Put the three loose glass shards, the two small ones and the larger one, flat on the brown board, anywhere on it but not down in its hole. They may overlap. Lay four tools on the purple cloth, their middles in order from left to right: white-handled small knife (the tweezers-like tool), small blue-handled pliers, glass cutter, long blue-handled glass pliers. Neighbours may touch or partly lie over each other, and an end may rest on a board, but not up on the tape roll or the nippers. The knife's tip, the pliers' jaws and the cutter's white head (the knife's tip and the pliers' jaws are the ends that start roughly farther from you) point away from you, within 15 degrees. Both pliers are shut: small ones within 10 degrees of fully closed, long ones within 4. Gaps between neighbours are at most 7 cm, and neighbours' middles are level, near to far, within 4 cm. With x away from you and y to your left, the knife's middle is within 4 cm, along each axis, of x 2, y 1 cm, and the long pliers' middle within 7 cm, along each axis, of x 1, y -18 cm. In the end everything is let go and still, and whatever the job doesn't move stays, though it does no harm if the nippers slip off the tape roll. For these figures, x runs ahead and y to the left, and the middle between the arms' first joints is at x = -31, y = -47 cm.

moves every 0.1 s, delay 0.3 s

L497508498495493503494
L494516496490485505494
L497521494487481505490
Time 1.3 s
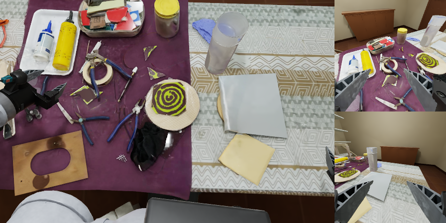C572 R613666280476525594597499525078e584622163 L416667326537559572587503452079e399624203

L496523493485478504493
L498523494484477503489
L498522495484477501492e492502525
L498523495484478500489
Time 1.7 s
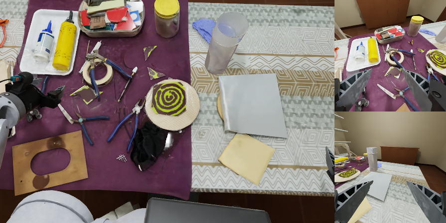C572 R613666280476525594597499525078e584622163 L412675324515573567596504474070e400627204

L492528491480476501493e483490538
L491532489477473498489e488496543
L490532489477471497492e487492547
L490532488477470495489e487486548
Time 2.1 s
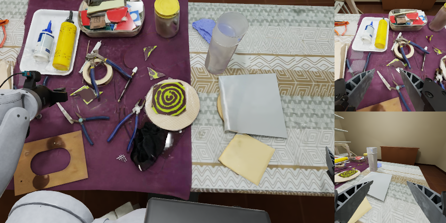C572 R613666280476525594597499525078e584622163 L411683322497585553600501504057e399630212

L489529490478472494492e490485544
L487524495484477494490
L489521497487478492493
L494518496490482492493e499495520
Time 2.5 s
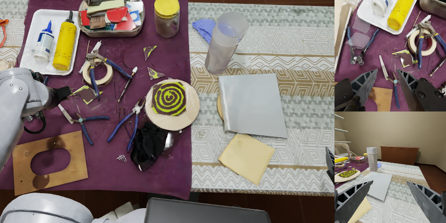C572 R613666280476525594597499525078e584622163 L409696317490597522591500542044e395627227

L496514498493486493495e496490516
L494507498496493498500
L497502501
hold
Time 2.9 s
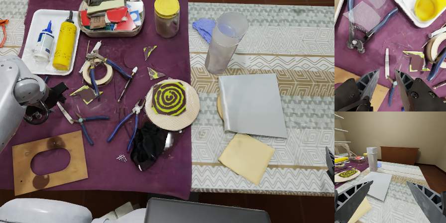C572 R613666280476525594597499525078e584622163 L406705314499600502575499566034e395626237

hold
hold
hold
L501502499
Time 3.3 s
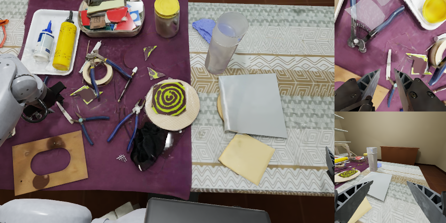C572 R613666280476525594597499525078e584622163 L405706314500600500572500569032e394625239

L502504499
L502504499e496491504
L503505499500501500500e495488505
L500504499
L501503499
L502503500500501500500
L503505500
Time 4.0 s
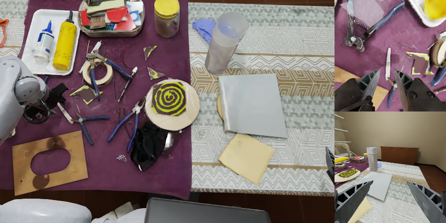C572 R613666280476525594597499525078e584622163 L406708314500600500573500569032e393623239

L503505500e498494504
L502504500e497492504
L498504500
L499504500
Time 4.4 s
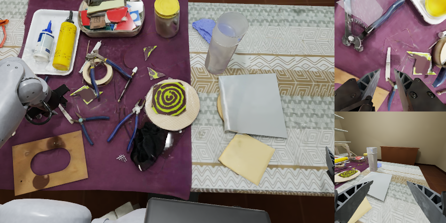C572 R613666280476525594597499525078e584622163 L407709314500600500573500568032e393623240

L500504500
L501505500
L501505500
L501505500
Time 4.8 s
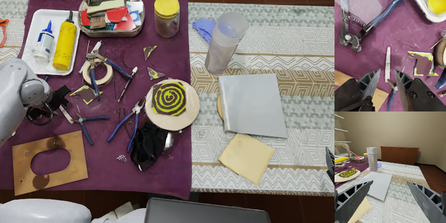C572 R613666280476525594597499525078e584622163 L407711314499600500573500568032e393622241

L501505501
L501505500
L501505500e499498503
L501505500e499498503
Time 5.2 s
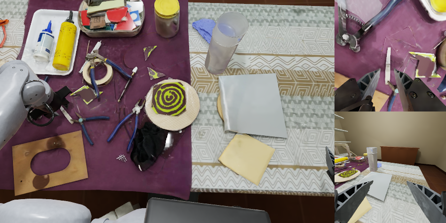C572 R613666280476525594597499525078e584622163 L407713314499600500573501568032e393623241

L499503500
L500503501
L500503501
L501503501
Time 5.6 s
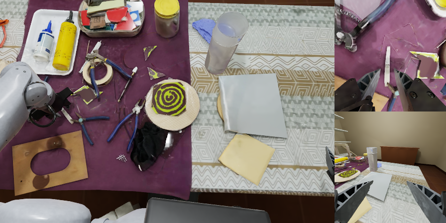C572 R613666280476525594597499525078e584622163 L407715314500600500573500568032e394623242

L501503500
L501503500
L500500500
L500500500
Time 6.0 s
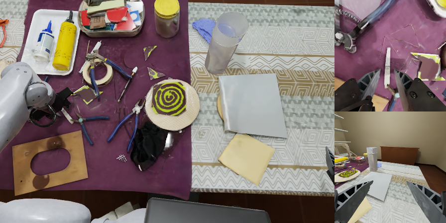C572 R613666280476525594597499525078e584622163 L407715314499600500573500568032e394623242

hold
hold
L501500499500500500468
L501500499500500500468
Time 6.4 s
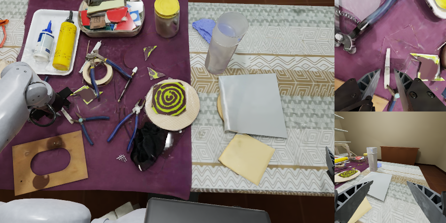C572 R613666280476525594597499525078e584622163 L406715314499600500573500568032e394624242

L501500500500500500481
L500500500500500500489
L500500500500500500489
L500500500500500500489
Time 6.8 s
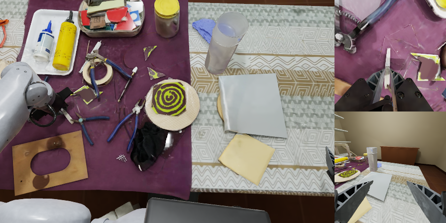C572 R613666280476525594597499525078e584622163 L407715314499600500573500568011e394624242

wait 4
L495500507
L490499514
L490495513
L494491509501501500490
L496492507500511500490
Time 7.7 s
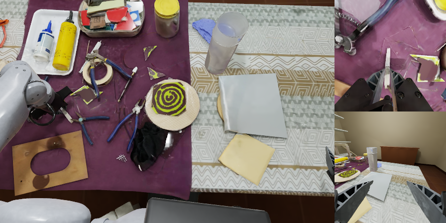C572 R613666280476525594597499525078e584622163 L405715316500600500573500568011e394624243

L494493507500519500490
L494496508501525500490
L493498508501528500490
L493499508500529500490e493470520
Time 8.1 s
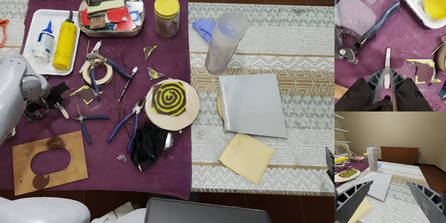C572 R613666280476525594597499525078e584622163 L403713319500600500580500559011e395624245

L494499508500529500490e490450530
L485498505499530503490e493450530
L482499503499530503490e498464525
L484503502499523502490e501479517
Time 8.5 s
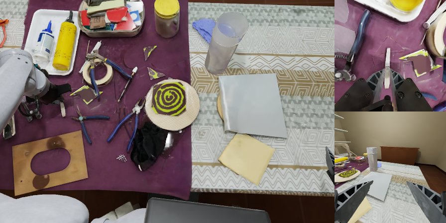C572 R613666280476525594597499525078e584622163 L403713322502600501597497525011e394620250

L488506502499514502490e503491512
L495504502500505501490
L500501502
hold
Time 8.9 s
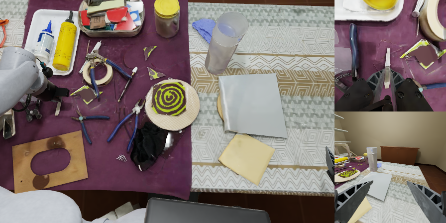C572 R613666280476525594597499525078e584622163 L399715323501600500600499493011e393609258

hold
hold
hold
L500500501500500500515
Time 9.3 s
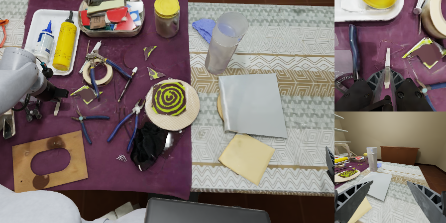C572 R613666280476525594597499525078e584622163 L399715324500600500600500490011e394608259

L500500500500500500515
L501500500500500500512
hold
hold
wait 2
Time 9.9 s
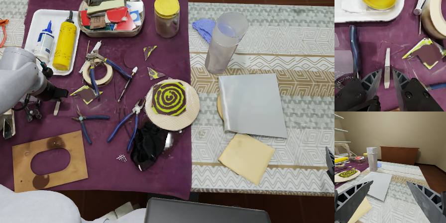C572 R613666280476525594597499525078e584622163 L399715324500600500600500490025e394608259

L503486501500501500500
L505472501500502500500
L517470507501515500518
L528476511501528501518
L537486513500533500527
L537494513500532500519
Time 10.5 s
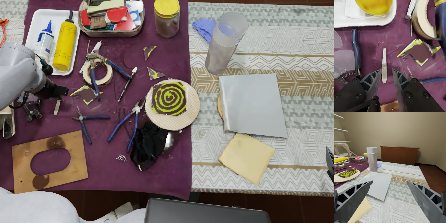C572 R613666280476525594597499525078e584622163 L401709324501600500599499485028e393605259

L534499510500529500523
L531500509500527500515
L522500506500520500513
L515501504500513500507
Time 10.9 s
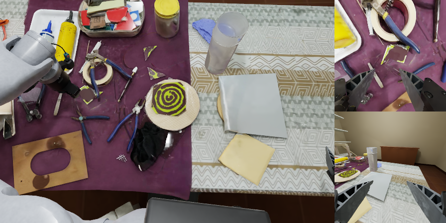C572 R613666280476525594597499525078e584622163 L414704329500600500582500443061e395600265

L506501502500506500500
L502500501e503495504
Le501495503
L499499501
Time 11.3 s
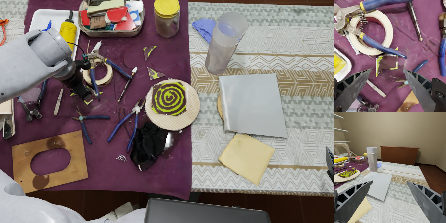C572 R613666280476525594597499525078e584622163 L423705331500600500565500424077e398599271

hold
hold
hold
L499503500
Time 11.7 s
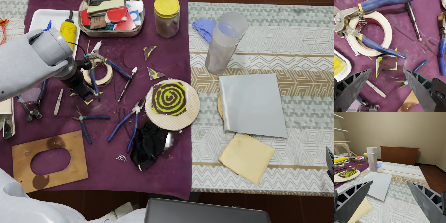C572 R613666280476525594597499525078e584622163 L423705331500600500565500424077e399598271

L499505500
L499506500
L500504500
L500504500
L499506500
L499506500
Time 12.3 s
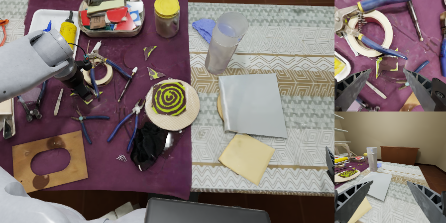C572 R613666280476525594597499525078e584622163 L423706332500600500565500424077e399598272

L499504499e503496505
L500504500e504496505
L498504501
L499505501
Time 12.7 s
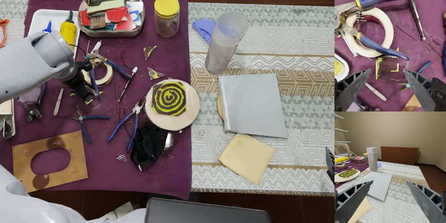C572 R613666280476525594597499525078e584622163 L422708332500600500565500424077e400599273

L499505500
L500505500
L500505500
L500506500
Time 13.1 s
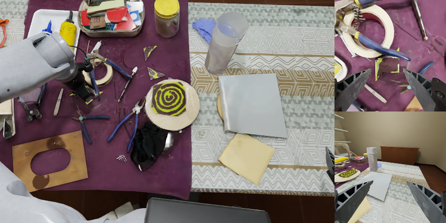C572 R613666280476525594597499525078e584622163 L422710332500600500565500424077e401599274

L500504500
L499504500
L499505500e504497505
L500506500e505497506
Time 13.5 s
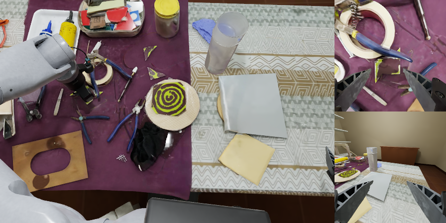C572 R613666280476525594597499525078e584622163 L422712332500600500565500424077e402599275

L499503501
L499503501
L499505501
L500505499
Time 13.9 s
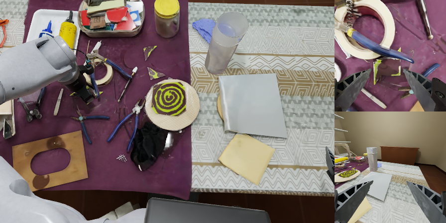C572 R613666280476525594597499525078e584622163 L422714332500600500565500424077e403599276

L500503499
L500502500
hold
L500502500
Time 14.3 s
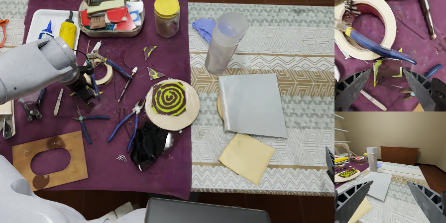C572 R613666280476525594597499525078e584622163 L422715332500600500565500424077e403600277

L500502500
L500502500
L500500500
hold
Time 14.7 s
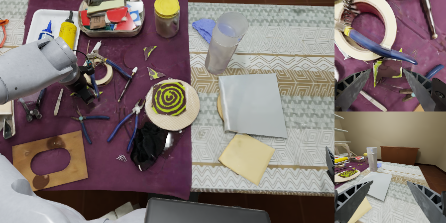C572 R613666280476525594597499525078e584622163 L422715332500600500565500424077e403600277

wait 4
L500501500500500500468
L500501500500500500468
L500500500500500500478
L500500500500500500477
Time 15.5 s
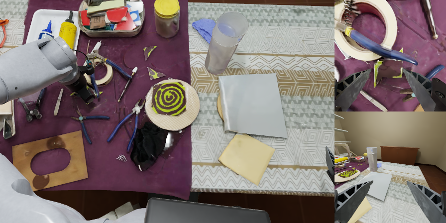C572 R613666280476525594597499525078e584622163 L422715332500600500565500424073e403600277

L500500500500500500477
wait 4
L500494499
L499488499
L489489492
L480493485
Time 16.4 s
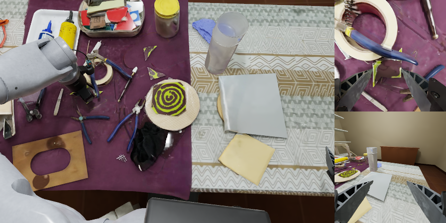C572 R613666280476525594597499525078e584622163 L422715332500600500565500424069e403600276

L484493469500506500490
L493489460500514500490
L501492449500520499490
L503497443500523499490
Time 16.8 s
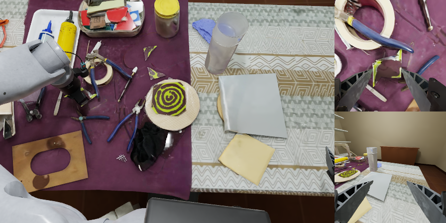C572 R613666280476525594597499525078e584622163 L418712327500600500563500422069e399597271

L504499438500524499490
L505499439500523499490
L505499439500523499490
L505499439500523498490
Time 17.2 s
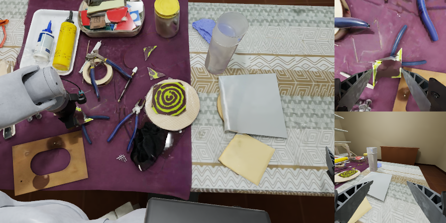C572 R613666280476525594597499525078e584622163 L417710306499600500535501407069e390594255

L505502445499520498490
L504506452499517499490e498493470
L502511470500510500490e500492493
L500514483499504500490
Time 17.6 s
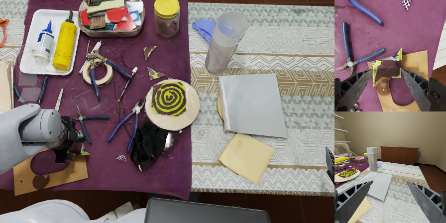C572 R613666280476525594597499525078e584622163 L419710282499600501500501400069e386595235

L499508495
L499503499
hold
hold
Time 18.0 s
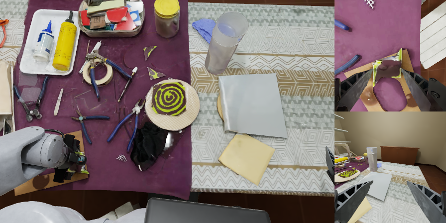C572 R613666280476525594597499525078e584622163 L420714271500600500487500401069e385594230

hold
hold
L500500501500500500514
L500500500500500500510
L500500500500500500508
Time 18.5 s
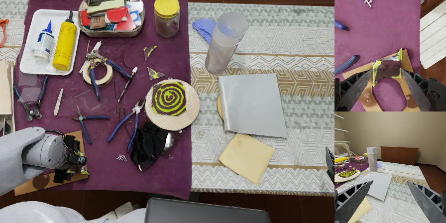C572 R613666280476525594597499525078e584622163 L420714271500600500487500401069e385594230

hold
hold
hold
hold
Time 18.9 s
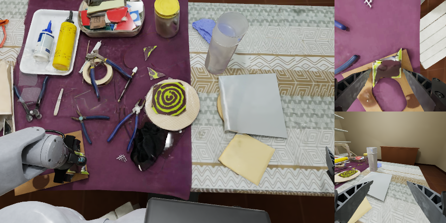C572 R613666280476525594597499525078e584622163 L420714271500600500487500401076e385594230

L501486503
L502472505500499500500
L515471527501490498500
L526476546501482497500
L532486559502480496494
L533495561503479496494
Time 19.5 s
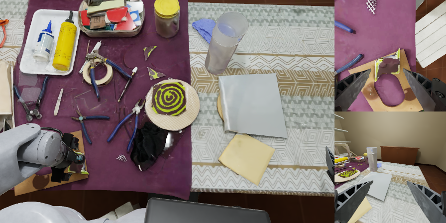C572 R613666280476525594597499525078e584622163 L421708272501600498491498400077e386593228

L531499560502479497493
L531499558501479497500
L532499558502479497494e519513544
L532500557502479497495e520519538
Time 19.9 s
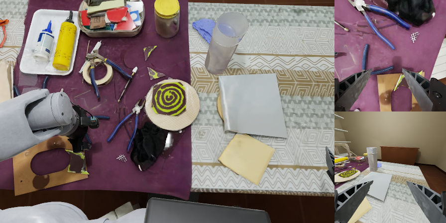C572 R613666280476525594597499525078e584622163 L434704294508600501523499403072e387595246

L535502554502478496494
L534501556503478496495
L534500555503478496494
L534500555503478497495
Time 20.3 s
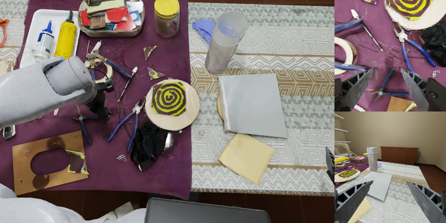C572 R613666280476525594597499525078e584622163 L446703319511599507554500416065e395599264

L536500555503478497494
L536500555503478497500
L535500555504478497494
L536500556504477497495e550511529
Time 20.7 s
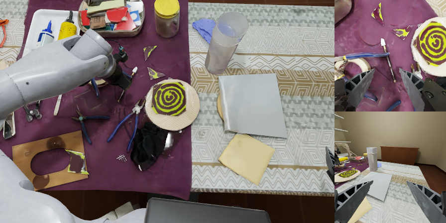C572 R613666280476525594597499525078e584622163 L459703342512598516579501439058e406607278

L533503550504479497494e553508526
L529505547504482499500
L519511528502489500500
L512514513501495500500
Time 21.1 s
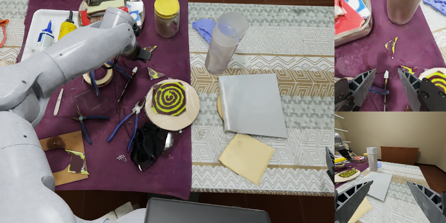C572 R613666280476525594597499525078e584622163 L471704365509596525595500468051e424614289

L503510504
L501504501
hold
hold
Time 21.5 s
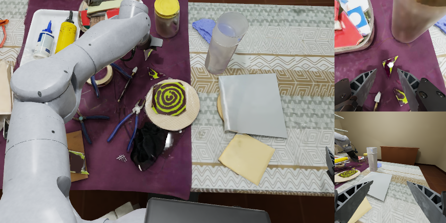C572 R613666280476525594597499525078e584622163 L477708376505596529598500482049e438617294

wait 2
L501502500
L501504500
L501506500
L501506500
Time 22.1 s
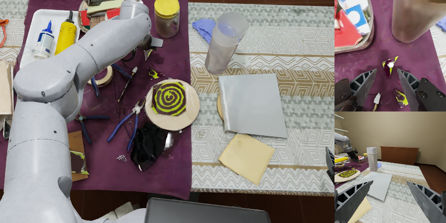C572 R613666280476525594597499525078e584622163 L478708376505596529598500483049e439617294

L500506500
L500506501
L500506501
L501505500500501500500e504496502
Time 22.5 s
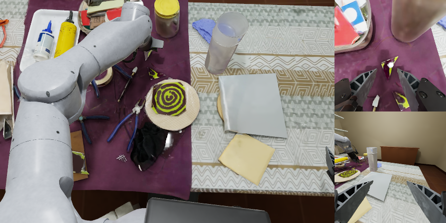C572 R613666280476525594597499525078e584622163 L478710376505596529598500482049e441618295

L500505500e504496502
L498504502
L500505501
L500504500
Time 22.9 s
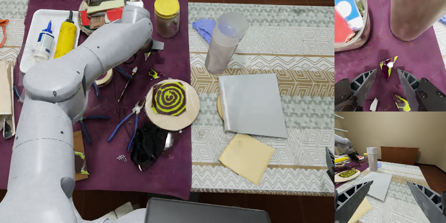C572 R613666280476525594597499525078e584622163 L478713376505596529598500482049e443618295

L500503499
hold
L500502500
hold
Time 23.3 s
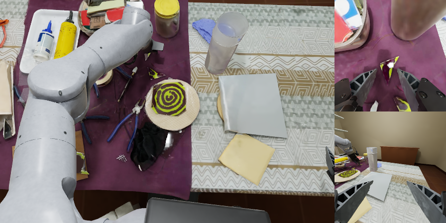C572 R613666280476525594597499525078e584622163 L478714376505596529598500482049e444618295

L500502500
hold
L500502500e502496502
L500502500e502495502
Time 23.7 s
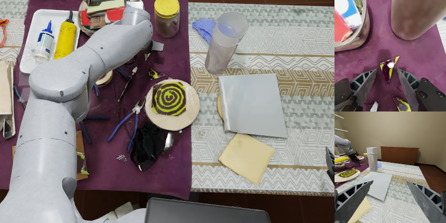C572 R613666280476525594597499525078e584622163 L478715376505596529598500482049e444618295

L500500500
hold
hold
hold
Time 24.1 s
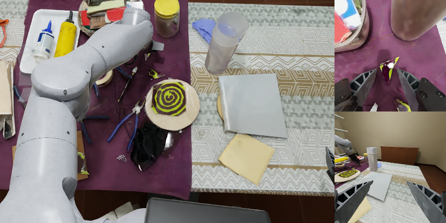C572 R613666280476525594597499525078e584622163 L478715377505596529598500482049e445617296

hold
L500500500
L500501500500500500460
L500500500500500500460
L500500500500500500473
L500500500500500500480
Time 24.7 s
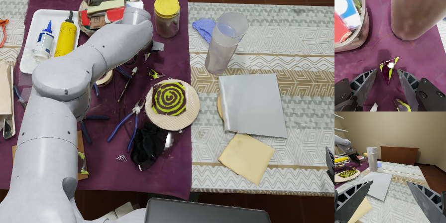C572 R613666280476525594597499525078e584622163 L478715377505596529598501482042e446617296

L500500500500500500480
L500500500500500500480
hold
hold
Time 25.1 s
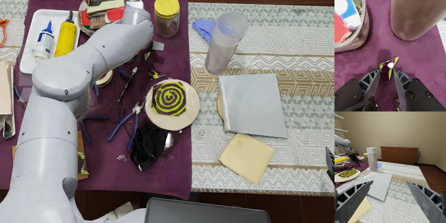C572 R613666280476525594597499525078e584622163 L478715377505596529598501482029e445617296

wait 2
L500495500
L500489500
L498477500
L496469500
L480472484501498499490
L465480469501497499490
L454491459500496500490
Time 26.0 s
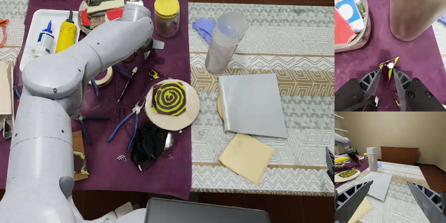C572 R613666280476525594597499525078e584622163 L478710376504596528598501481029e440615295

L454495457500496499490
L454499455500496499490
L451500455500495500490
L452500454500495500490
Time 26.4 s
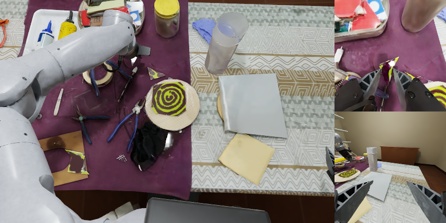C572 R613666280476525594597499525078e584622163 L465703363504596529599500486029e419609288

L451500454500496501490e461494453
L452500454500496501490e465493451
L452500454500495500490
L452500454500495500490
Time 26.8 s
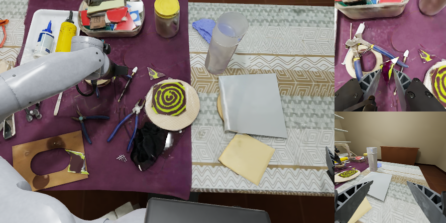C572 R613666280476525594597499525078e584622163 L447703344503595530600500491029e401605272

L451500454499495500490
L452500454499495500490
L451500454500495501490
L451500453500495501490
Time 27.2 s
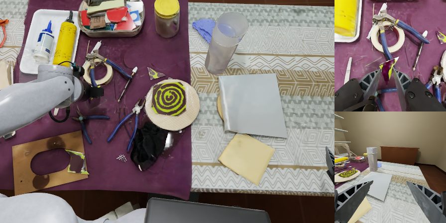C572 R613666280476525594597499525078e584622163 L429703325501595530600500497029e390600252

L451500453500495500490
L451500453500495500490
L451500452499494501490e503469471
L451500452499494501490e505468478
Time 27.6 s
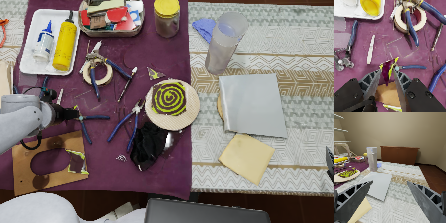C572 R613666280476525594597499525078e584622163 L411703306500595530600499503029e386590234

L450500452499496502490
L449501452499495502490
L450501452499495501490
L459513461499496501490
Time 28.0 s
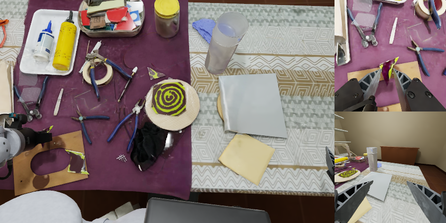C572 R613666280476525594597499525078e584622163 L394703288499595530600498509029e387579222

L468525470499497502490
L486527485e495513519
L496523494e495513519
L501513499
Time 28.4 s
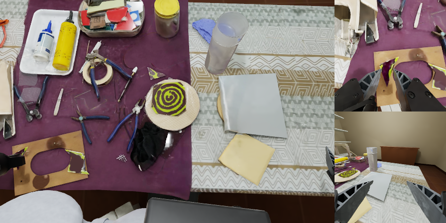C572 R613666280476525594597499525078e584622163 L377707271496595530599499515029e389574219

L499505500
L498500500
hold
hold
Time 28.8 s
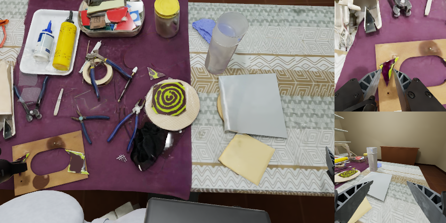C572 R613666280476525594597499525078e584622163 L375714268496596529599500515029e387578224

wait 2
L499500500500500500515
L499500500500500500515
L500500500500500500512
hold
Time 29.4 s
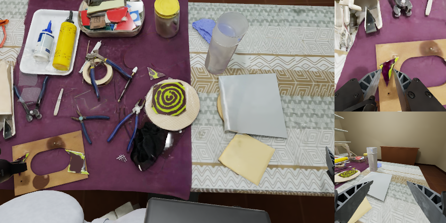C572 R613666280476525594597499525078e584622163 L375714268496596529599500515029e387579224

hold
hold
hold
L502487502
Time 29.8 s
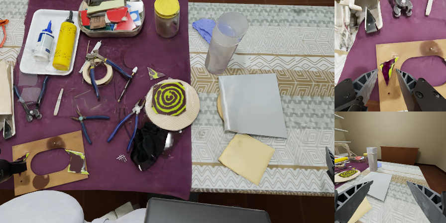C572 R613666280476525594597499525078e584622163 L375714268496596529599500515042e387578223

L505475504
L520473519499497500500
L537478532498495500500
L551487542499496498500
L552494542498496498500
L555499543498496498500
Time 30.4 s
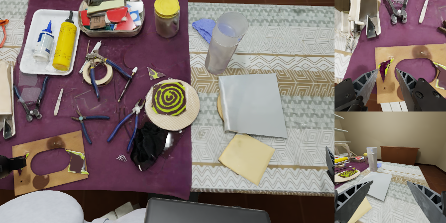C572 R613666280476525594597499525078e584622163 L380706271494596526598501519042e388575221

L555499544498496498500
L555499542498497498500
L555499543498497498500
L556499542498496497500
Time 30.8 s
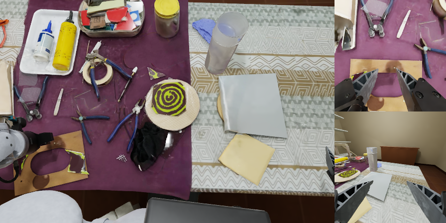C572 R613666280476525594597499525078e584622163 L398704287493598521596501528042e387581226

L554498544498496497500
L553498543498496498500
L554499544498495498500
L555499543498495498500e524540543
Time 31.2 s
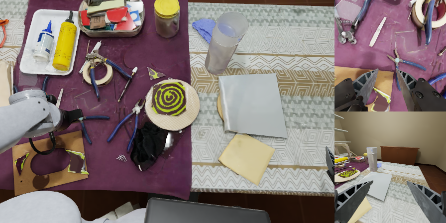C572 R613666280476525594597499525078e584622163 L419704303494599515594501535042e387595241

L554498542498496498500e529540541
L556501538497495496500
L554500540497495497500
L554498542498494497500
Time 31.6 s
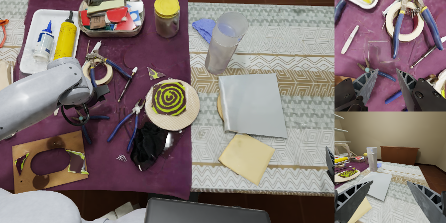C572 R613666280476525594597499525078e584622163 L438704320494599511591501542042e394608259

L555498542498494497500
L553498540497495498500
L553498540497495498500
L549501536498495497500
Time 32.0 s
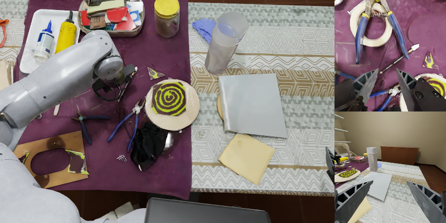C572 R613666280476525594597499525078e584622163 L458704336497600505587500550042e410619276

L544505531498496498500
L527510519499497499500
L515512509
L504509503e509497504
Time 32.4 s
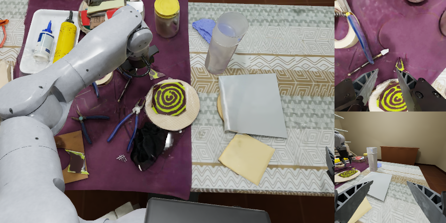C572 R613666280476525594597499525078e584622163 L477705351499600501583500556042e430623289

L502504500e504496503
L500499502
hold
hold
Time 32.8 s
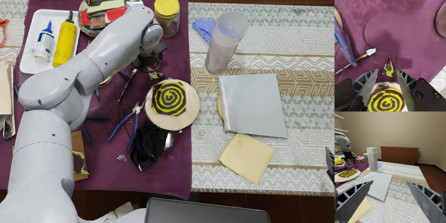C572 R613666280476525594597499525078e584622163 L483709354500600500581500558042e440623292

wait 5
L500502500
L501504501
L500506500
L500505499
L500505499
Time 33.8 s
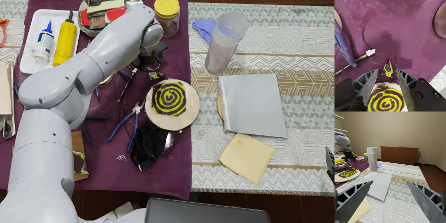C572 R613666280476525594597499525078e584622163 L483709355500600501581500558042e440622292

L501505500499501500500
L501506500
L500504500
L500504499
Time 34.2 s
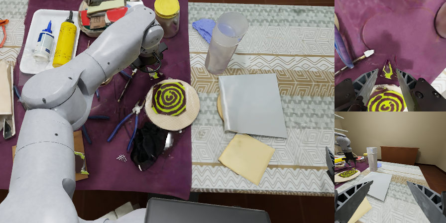C572 R613666280476525594597499525078e584622163 L483711355500600501581500558042e441623292

L500506499e501497502
L500507499e503497502
L498503501
L500503500
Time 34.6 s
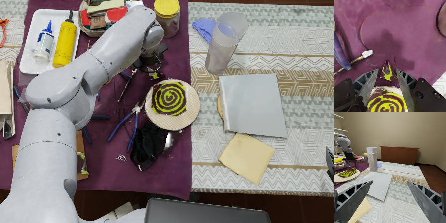C572 R613666280476525594597499525078e584622163 L484713355500600500582500558042e443623293

L501504500
L500504499
L500503499
L500503499
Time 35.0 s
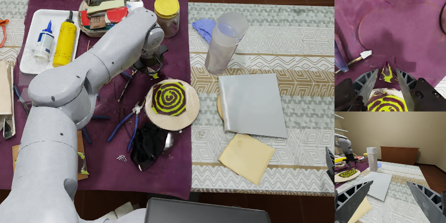C572 R613666280476525594597499525078e584622163 L483714356500600500582500558042e444623293

L500503499
L499503499
L499503499
L500500500
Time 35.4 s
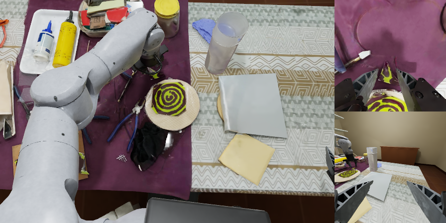C572 R613666280476525594597499525078e584622163 L484715356500600500582500558042e445623293

hold
hold
hold
hold
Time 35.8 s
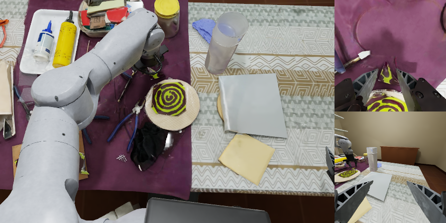C572 R613666280476525594597499525078e584622163 L484715356500600500582500558042e445623293

hold
L500501500500500500464
L500501500500500500464
L500500500500500500477
L500500500500500500479
L500500500500500500479
L500500500500500500479
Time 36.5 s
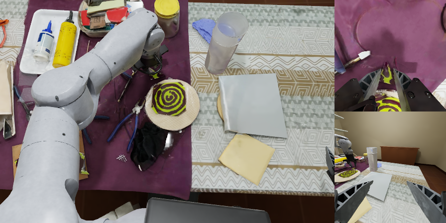C572 R613666280476525594597499525078e584622163 L484715356500600500582500558028e445623293

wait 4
L500495500
L500489499
L497476498
L494466497
L476473482501498499490
L459485466501496499490
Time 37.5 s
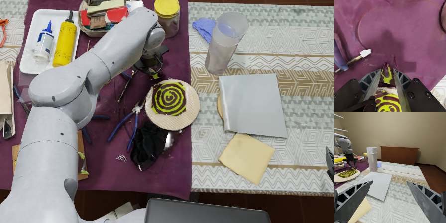C572 R613666280476525594597499525078e584622163 L484713355499600500582501557028e442622293

L446496455499495500490
L448499454499495500490
L448500454500495500490
L449500453500496500490
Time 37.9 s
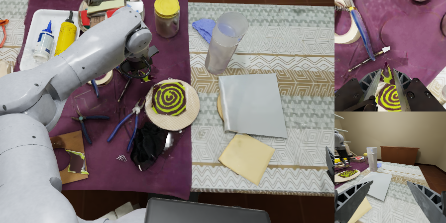C572 R613666280476525594597499525078e584622163 L473704345500600501580499560028e424619287

L448500453500496501490
L448499453499495501490
L447500453499495501490e465478451
L447500453500495500490e470474449
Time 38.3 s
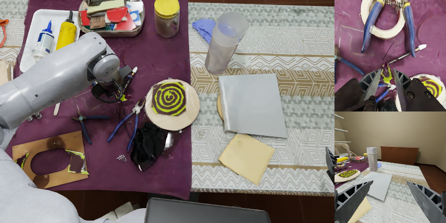C572 R613666280476525594597499525078e584622163 L454704326501600501576499565028e403614271

L447500452500495500490
L446500452499495501490
L447500452499495502490
L447499451499495501490
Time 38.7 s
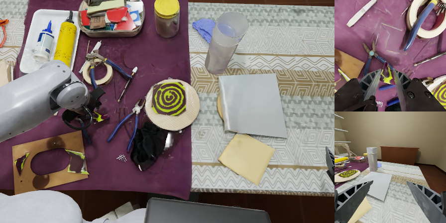C572 R613666280476525594597499525078e584622163 L434704308501600501572498569028e390604252

L446499450498495501490
L445499451498495502490
L447500451499495502490
L447500451499495501490
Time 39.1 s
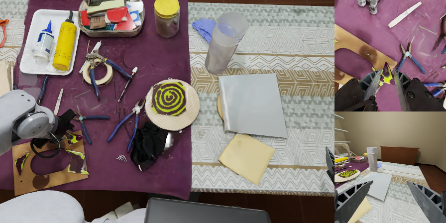C572 R613666280476525594597499525078e584622163 L415704289502600501568498574028e386588236

L446499450499495501490e508467491
L445499451499494502490e508472497
L453511456498496502490
L463523465498497501490
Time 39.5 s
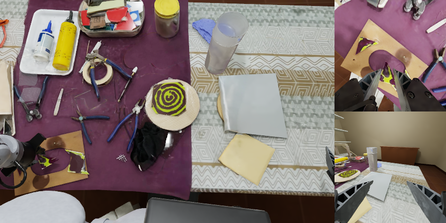C572 R613666280476525594597499525078e584622163 L395704270502600502563497577028e387575226

L482526481
L494524493
L500514500
L500505499
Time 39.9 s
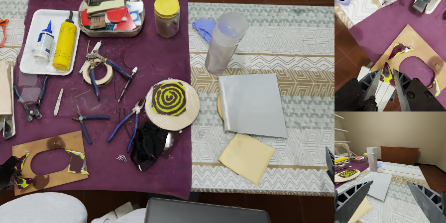C572 R613666280476525594597499525078e584622163 L379710255501600501559499581028e388571227

hold
hold
hold
hold
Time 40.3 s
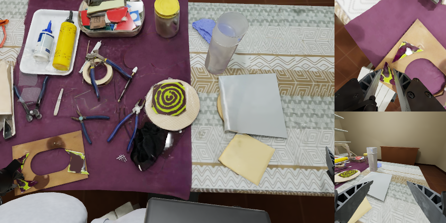C572 R613666280476525594597499525078e584622163 L379714254501600500559499581028e387576229

L499500500500500501515
L499500500500500501515
L501500500500500500512
hold
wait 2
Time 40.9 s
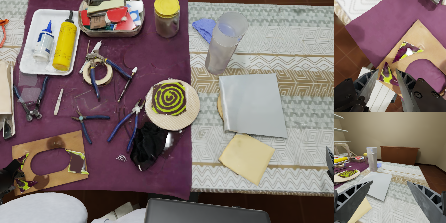C572 R613666280476525594597499525078e584622163 L378714254500600500559500581041e387576229

hold
L504487504
L508475508500499500500
L524476526501497500508
L539484540501496500508
L550492549502497499512
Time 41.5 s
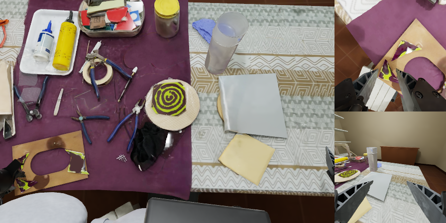C572 R613666280476525594597499525078e584622163 L380711254500600499559500581041e388574229

L551497549502498499509
L553499549501498498512
L552500549501497498508
L553500550502497499511
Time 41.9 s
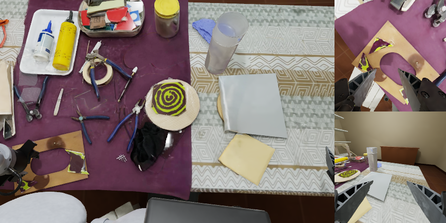C572 R613666280476525594597499525078e584622163 L394706269499600499554502584054e388575229

L553499548502497499508
L550500544501497498510
L544501541501497498507
L531505529501498498506
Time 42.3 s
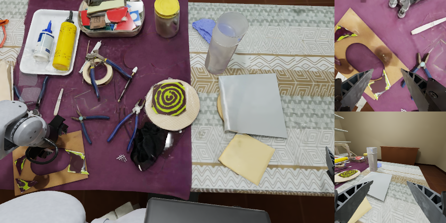C572 R613666280476525594597499525078e584622163 L413706288498600499549502587067e386588237

L520508519
L507505508
L503501503
Le500504498
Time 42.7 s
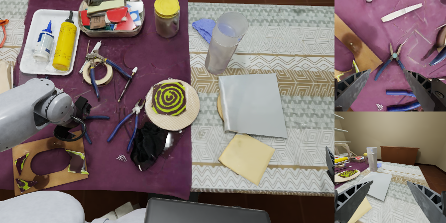C572 R613666280476525594597499525078e584622163 L427708301500600500546500589076e388601246

Le500504497
hold
hold
hold
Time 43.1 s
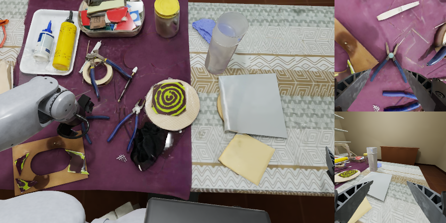C572 R613666280476525594597499525078e584622163 L428708303500600500546500589077e388603247

hold
L501505503500502500500
L501509505500505500500
L501509504500505500500
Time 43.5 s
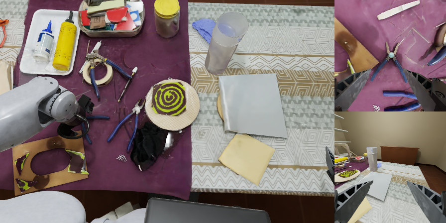C572 R613666280476525594597499525078e584622163 L429708303500600500546500589077e388604247

L500507503500503501500
L500504502
L500504500
L499505500
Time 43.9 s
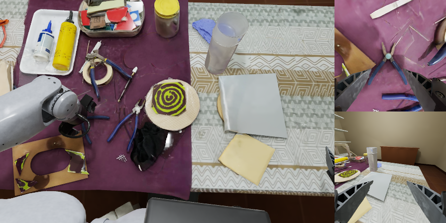C572 R613666280476525594597499525078e584622163 L429711304500600500551499586077e389606248

L500506500500501500500
L500507500
L500506500
L499504499500500500460
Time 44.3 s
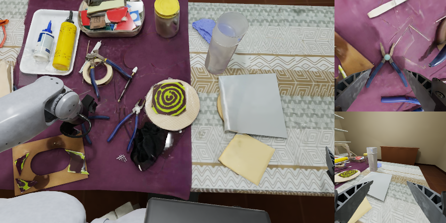C572 R613666280476525594597499525078e584622163 L429713305500600501552500585077e390608249

L499501499500500500460
L499501499499500500460
L499500499500500500464
L499500500500500500476
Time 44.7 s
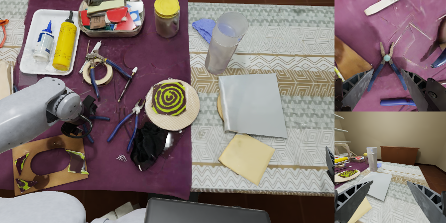C572 R613666280476525594597499525078e584622163 L429714305500600501552499585055e390609249

L499500500500500500477
L499500500500500500477
L500500500500500500477
hold
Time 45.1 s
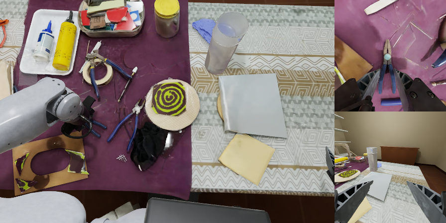C572 R613666280476525594597499525078e584622163 L429715305500600500553499585033e390609249

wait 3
L500494500
L500488500
L495489506500509500490
L490493511500519500490
L485496515501526501490
L484498516501530500490
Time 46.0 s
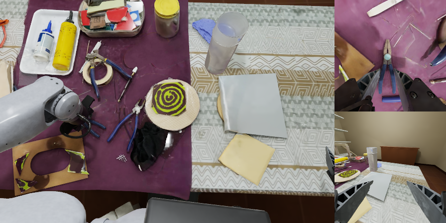C572 R613666280476525594597499525078e584622163 L429712304501600500555500583033e390608249

L484500516500531500490
L483500517500531500490
L485500517500532499490
L484501517500532500490
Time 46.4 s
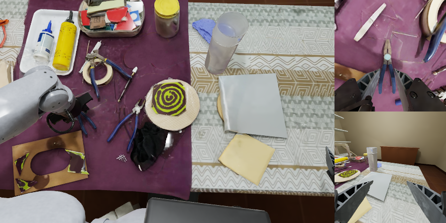C572 R613666280476525594597499525078e584622163 L423711309500600500584500555032e390607250

L485503515500528500490
L488504513500526499490
L492507509500517500490
L496509506500509500490
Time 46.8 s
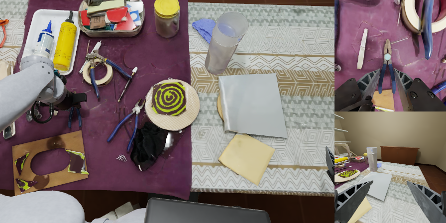C572 R613666280476525594597499525078e584622163 L416711316500600500600500509032e391609252

L500507503500505499490
L500502501
hold
hold
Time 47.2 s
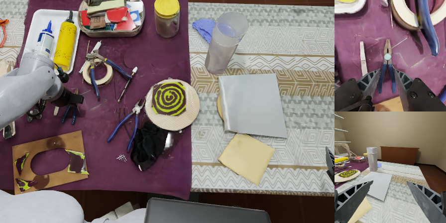C572 R613666280476525594597499525078e584622163 L412714319500600500599500486033e392611255

hold
hold
L501500501500500500515
L500500501500500500515
L500500500500500500512
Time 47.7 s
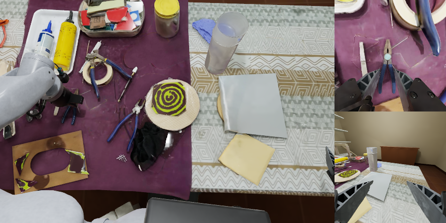C572 R613666280476525594597499525078e584622163 L412715319500600500599500486033e393611255

hold
hold
hold
hold
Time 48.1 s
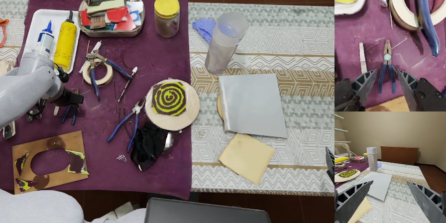C572 R613666280476525594597499525078e584622163 L412714319501600500599499486046e392610255

L506487499
L512475497500501500500
L533476495501506500500
L551483490501509500500
L566492486500510499507
L567497486500510499507
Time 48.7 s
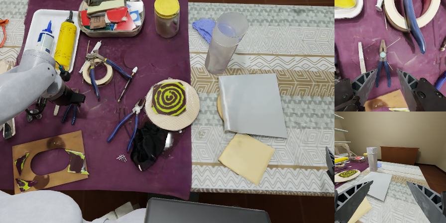C572 R613666280476525594597499525078e584622163 L416709318500600500599500484046e392608256

L568500485500511499508
L568500485500511499505
L564501486500510499505
L558501487500509499500
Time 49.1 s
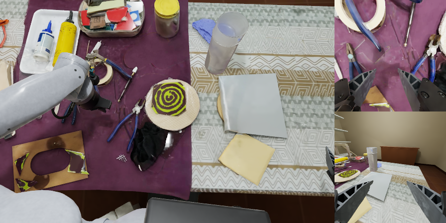C572 R613666280476525594597499525078e584622163 L440706313499600500596501472052e395610260

L540505491500506499500e517507520
L525508495500504499500e512502515
L508505500
L504501500
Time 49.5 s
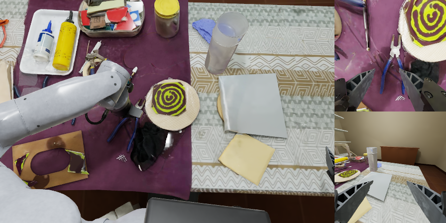C572 R613666280476525594597499525078e584622163 L464707308500600500592500460058e402616268

hold
hold
hold
L500505501
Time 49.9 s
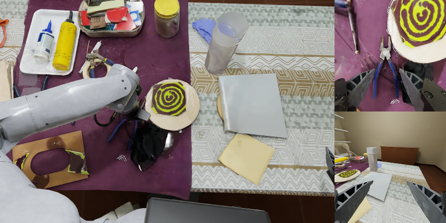C572 R613666280476525594597499525078e584622163 L468708308500600500591500458058e404617272

L499509501
L499510500
L499509500499501500500
L500506500e501495505
L499505499e501493505
L499504501
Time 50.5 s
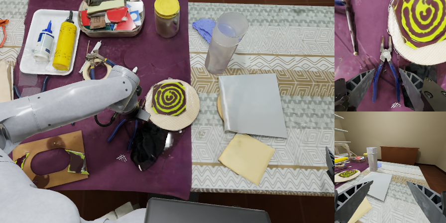C572 R613666280476525594597499525078e584622163 L468711308500600500591500458058e405618272

L500505501
L500506500
L500505499
L500503499500500500460e501495504
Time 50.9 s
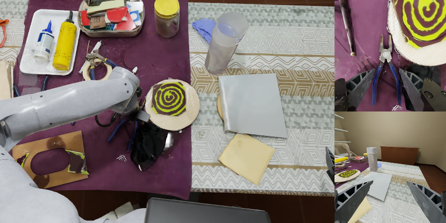C572 R613666280476525594597499525078e584622163 L467713308500600500590500457058e406617273

L501501500500500500460e500494504
L499500500500500500469
L500500500500500500477
L500500500500500500477
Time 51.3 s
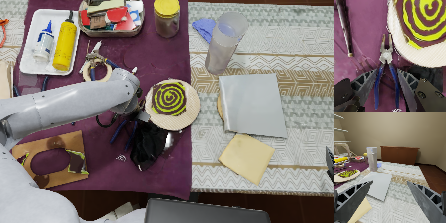C572 R613666280476525594597499525078e584622163 L468715308500600500590500457042e406616274

L499500500500500500477
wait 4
L497496500
L494491500
L487488502500497500490
L481488505501494500490
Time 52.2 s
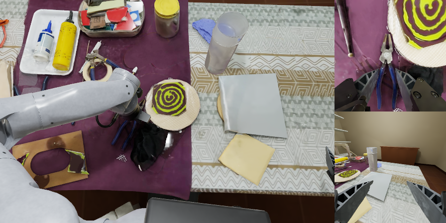C572 R613666280476525594597499525078e584622163 L467715308500600500590500457039e406616274

L465492509501489500490
L453496511500484500490
L451502511500483500490
L458505509501486500490
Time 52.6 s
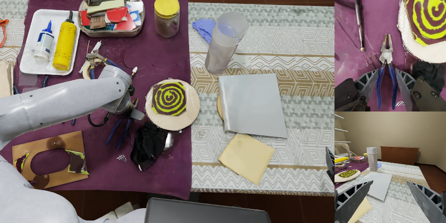C572 R613666280476525594597499525078e584622163 L461711308500600500593500462039e402612271

L474509505501491500490
L487512503500495500490
L497508501
L500502501
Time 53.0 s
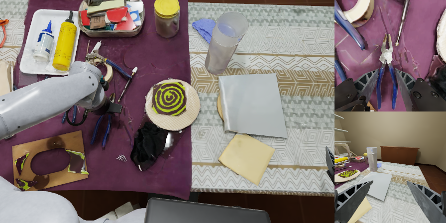C572 R613666280476525594597499525078e584622163 L444712311500600500598500481039e396609264

L502500501
L502500501
L502500501
hold
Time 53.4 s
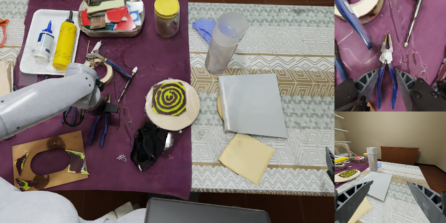C572 R613666280476525594597499525078e584622163 L441715312500600500599500484039e396609263

hold
hold
L501499501500500500515
L500499500500500500515
L500500500500500500512
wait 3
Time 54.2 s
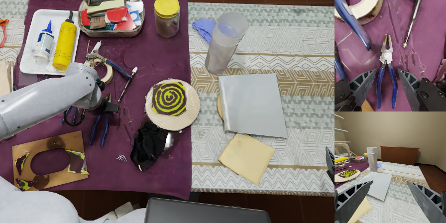C572 R613666280476525594597499525078e584622163 L442714312500600500599499484051e396609263

hold
L503487505500502500500
L506473509
L521474532501507500489
L532483549501513500489
L539491553501514499485
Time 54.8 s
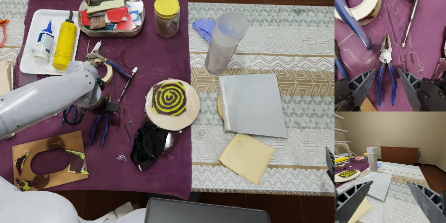C572 R613666280476525594597499525078e584622163 L442711312500600499599500483052e397609265

L536497550501512499490
L526500536501509500491
L515500525501506502495
L506500512500503501500
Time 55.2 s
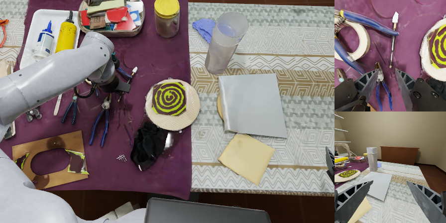C572 R613666280476525594597499525078e584622163 L454706330501600499594499467036e406610276

L501500504
hold
hold
hold
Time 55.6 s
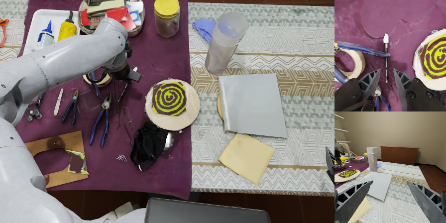C572 R613666280476525594597499525078e584622163 L460706339501600500592499460030e414607285

L500508500
L500514500
L501515499
L501512499e507494507
L501508499e507489508
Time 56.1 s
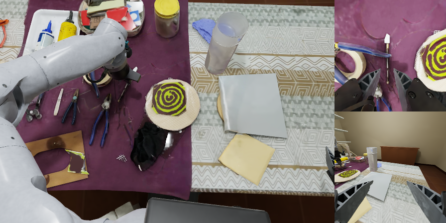C572 R613666280476525594597499525078e584622163 L459707339500600500592500460030e415607286

L498505501
L500505501
L501506500
L501507500e507493506
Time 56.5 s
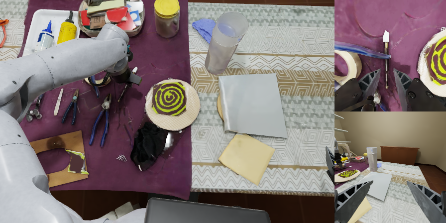C572 R613666280476525594597499525078e584622163 L460712339501600500592499460030e417607288

L500507500e508490507
L498504501
L500503500
L501501500500501500470
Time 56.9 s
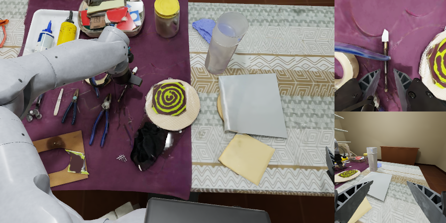C572 R613666280476525594597499525078e584622163 L460714339501600499592499460030e419606289

L501501500500501500470e503496502
L500501500500500500483
L500500500500500500490
L500500500500500500490
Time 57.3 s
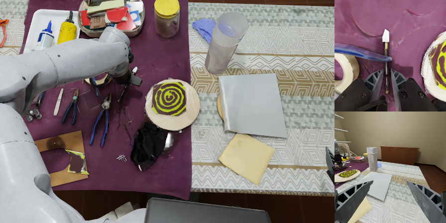C572 R613666280476525594597499525078e584622163 L460715339500600500591499460013e420605290

L500501500500500500490
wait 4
L505499494
L511497489
L515495484
L514493485
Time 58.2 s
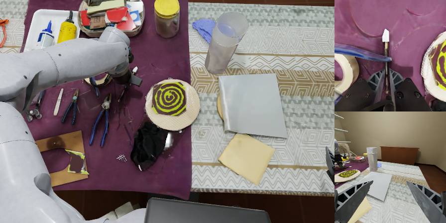C572 R613666280476525594597499525078e584622163 L460715339500600500591500460010e420604290

L505475489e491479498
L497458493500499499490e484469494
L474466486502493500490
L457482471501488500490
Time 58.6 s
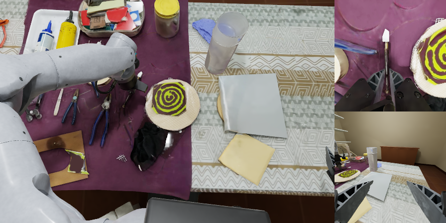C572 R613666280476525594597499525078e584622163 L465713332500600499591499459010e418602289

L446494461499486500490
L447497462500485499490
L445499466500485500490
L443499470500485500490
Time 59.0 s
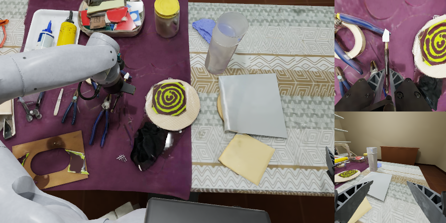C572 R613666280476525594597499525078e584622163 L453702324500600500595500470010e406594280

L459516485500489500490
L475534497500493499490
L489534500
L495527498
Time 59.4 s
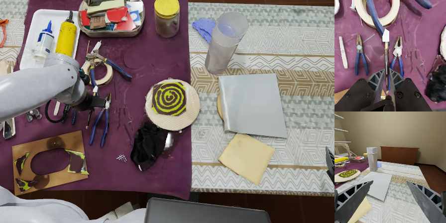C572 R613666280476525594597499525078e584622163 L432703311500600500599500489010e393593262

L501513499
L500504499e500506499
Le499504497
hold
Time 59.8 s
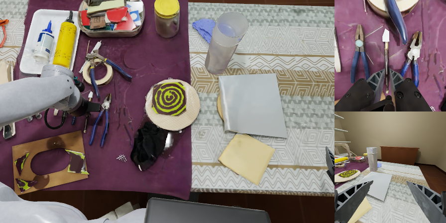C572 R613666280476525594597499525078e584622163 L427714311500600500600500494010e394596264

hold
hold
hold
hold
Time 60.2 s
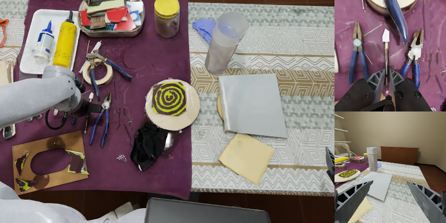C572 R613666280476525594597499525078e584622163 L427715310500600500600500493010e394597264

L500500500500500500515
L500500500500500500515
L500500500500500500512
hold
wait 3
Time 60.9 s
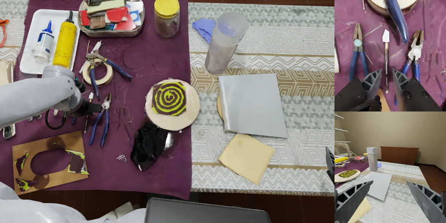C572 R613666280476525594597499525078e584622163 L427715311500600500600500493023e394597264

L500489500
L500477500
L499460502
L497448503
L495449505
L495455506
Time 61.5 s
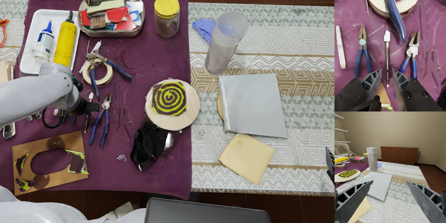C572 R613666280476525594597499525078e584622163 L427709310500600499600500493023e392595260

L496468504
L497478504
L499489502
L501496501
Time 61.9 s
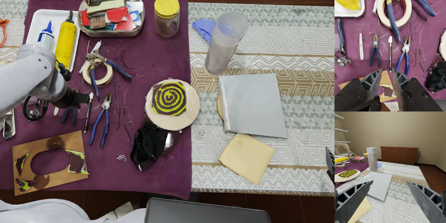C572 R613666280476525594597499525078e584622163 L424690310500600499600500493023e388592251

hold
hold
hold
hold
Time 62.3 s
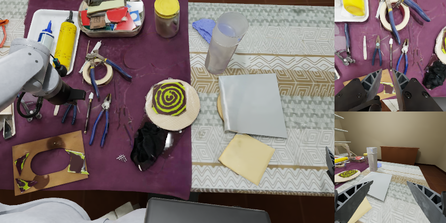C572 R613666280476525594597499525078e584622163 L424686311500600500600500493023e388592249

hold
hold
hold
hold
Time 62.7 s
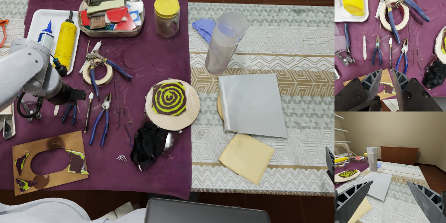C572 R613666280476525594597499525078e584622163 L424686311500600500600500493023e388592248

hold
hold
hold
hold
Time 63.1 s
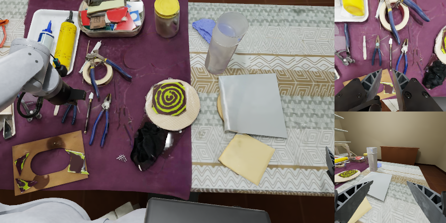C572 R613666280476525594597499525078e584622163 L424686311500600500600500493023e388592248

hold
hold
hold
hold
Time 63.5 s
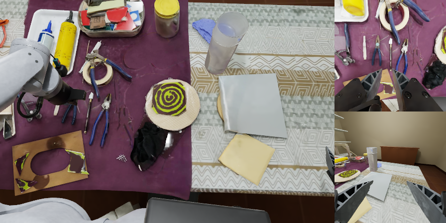C572 R613666280476525594597499525078e584622163 L424686311500600500600500493023e388592248

done
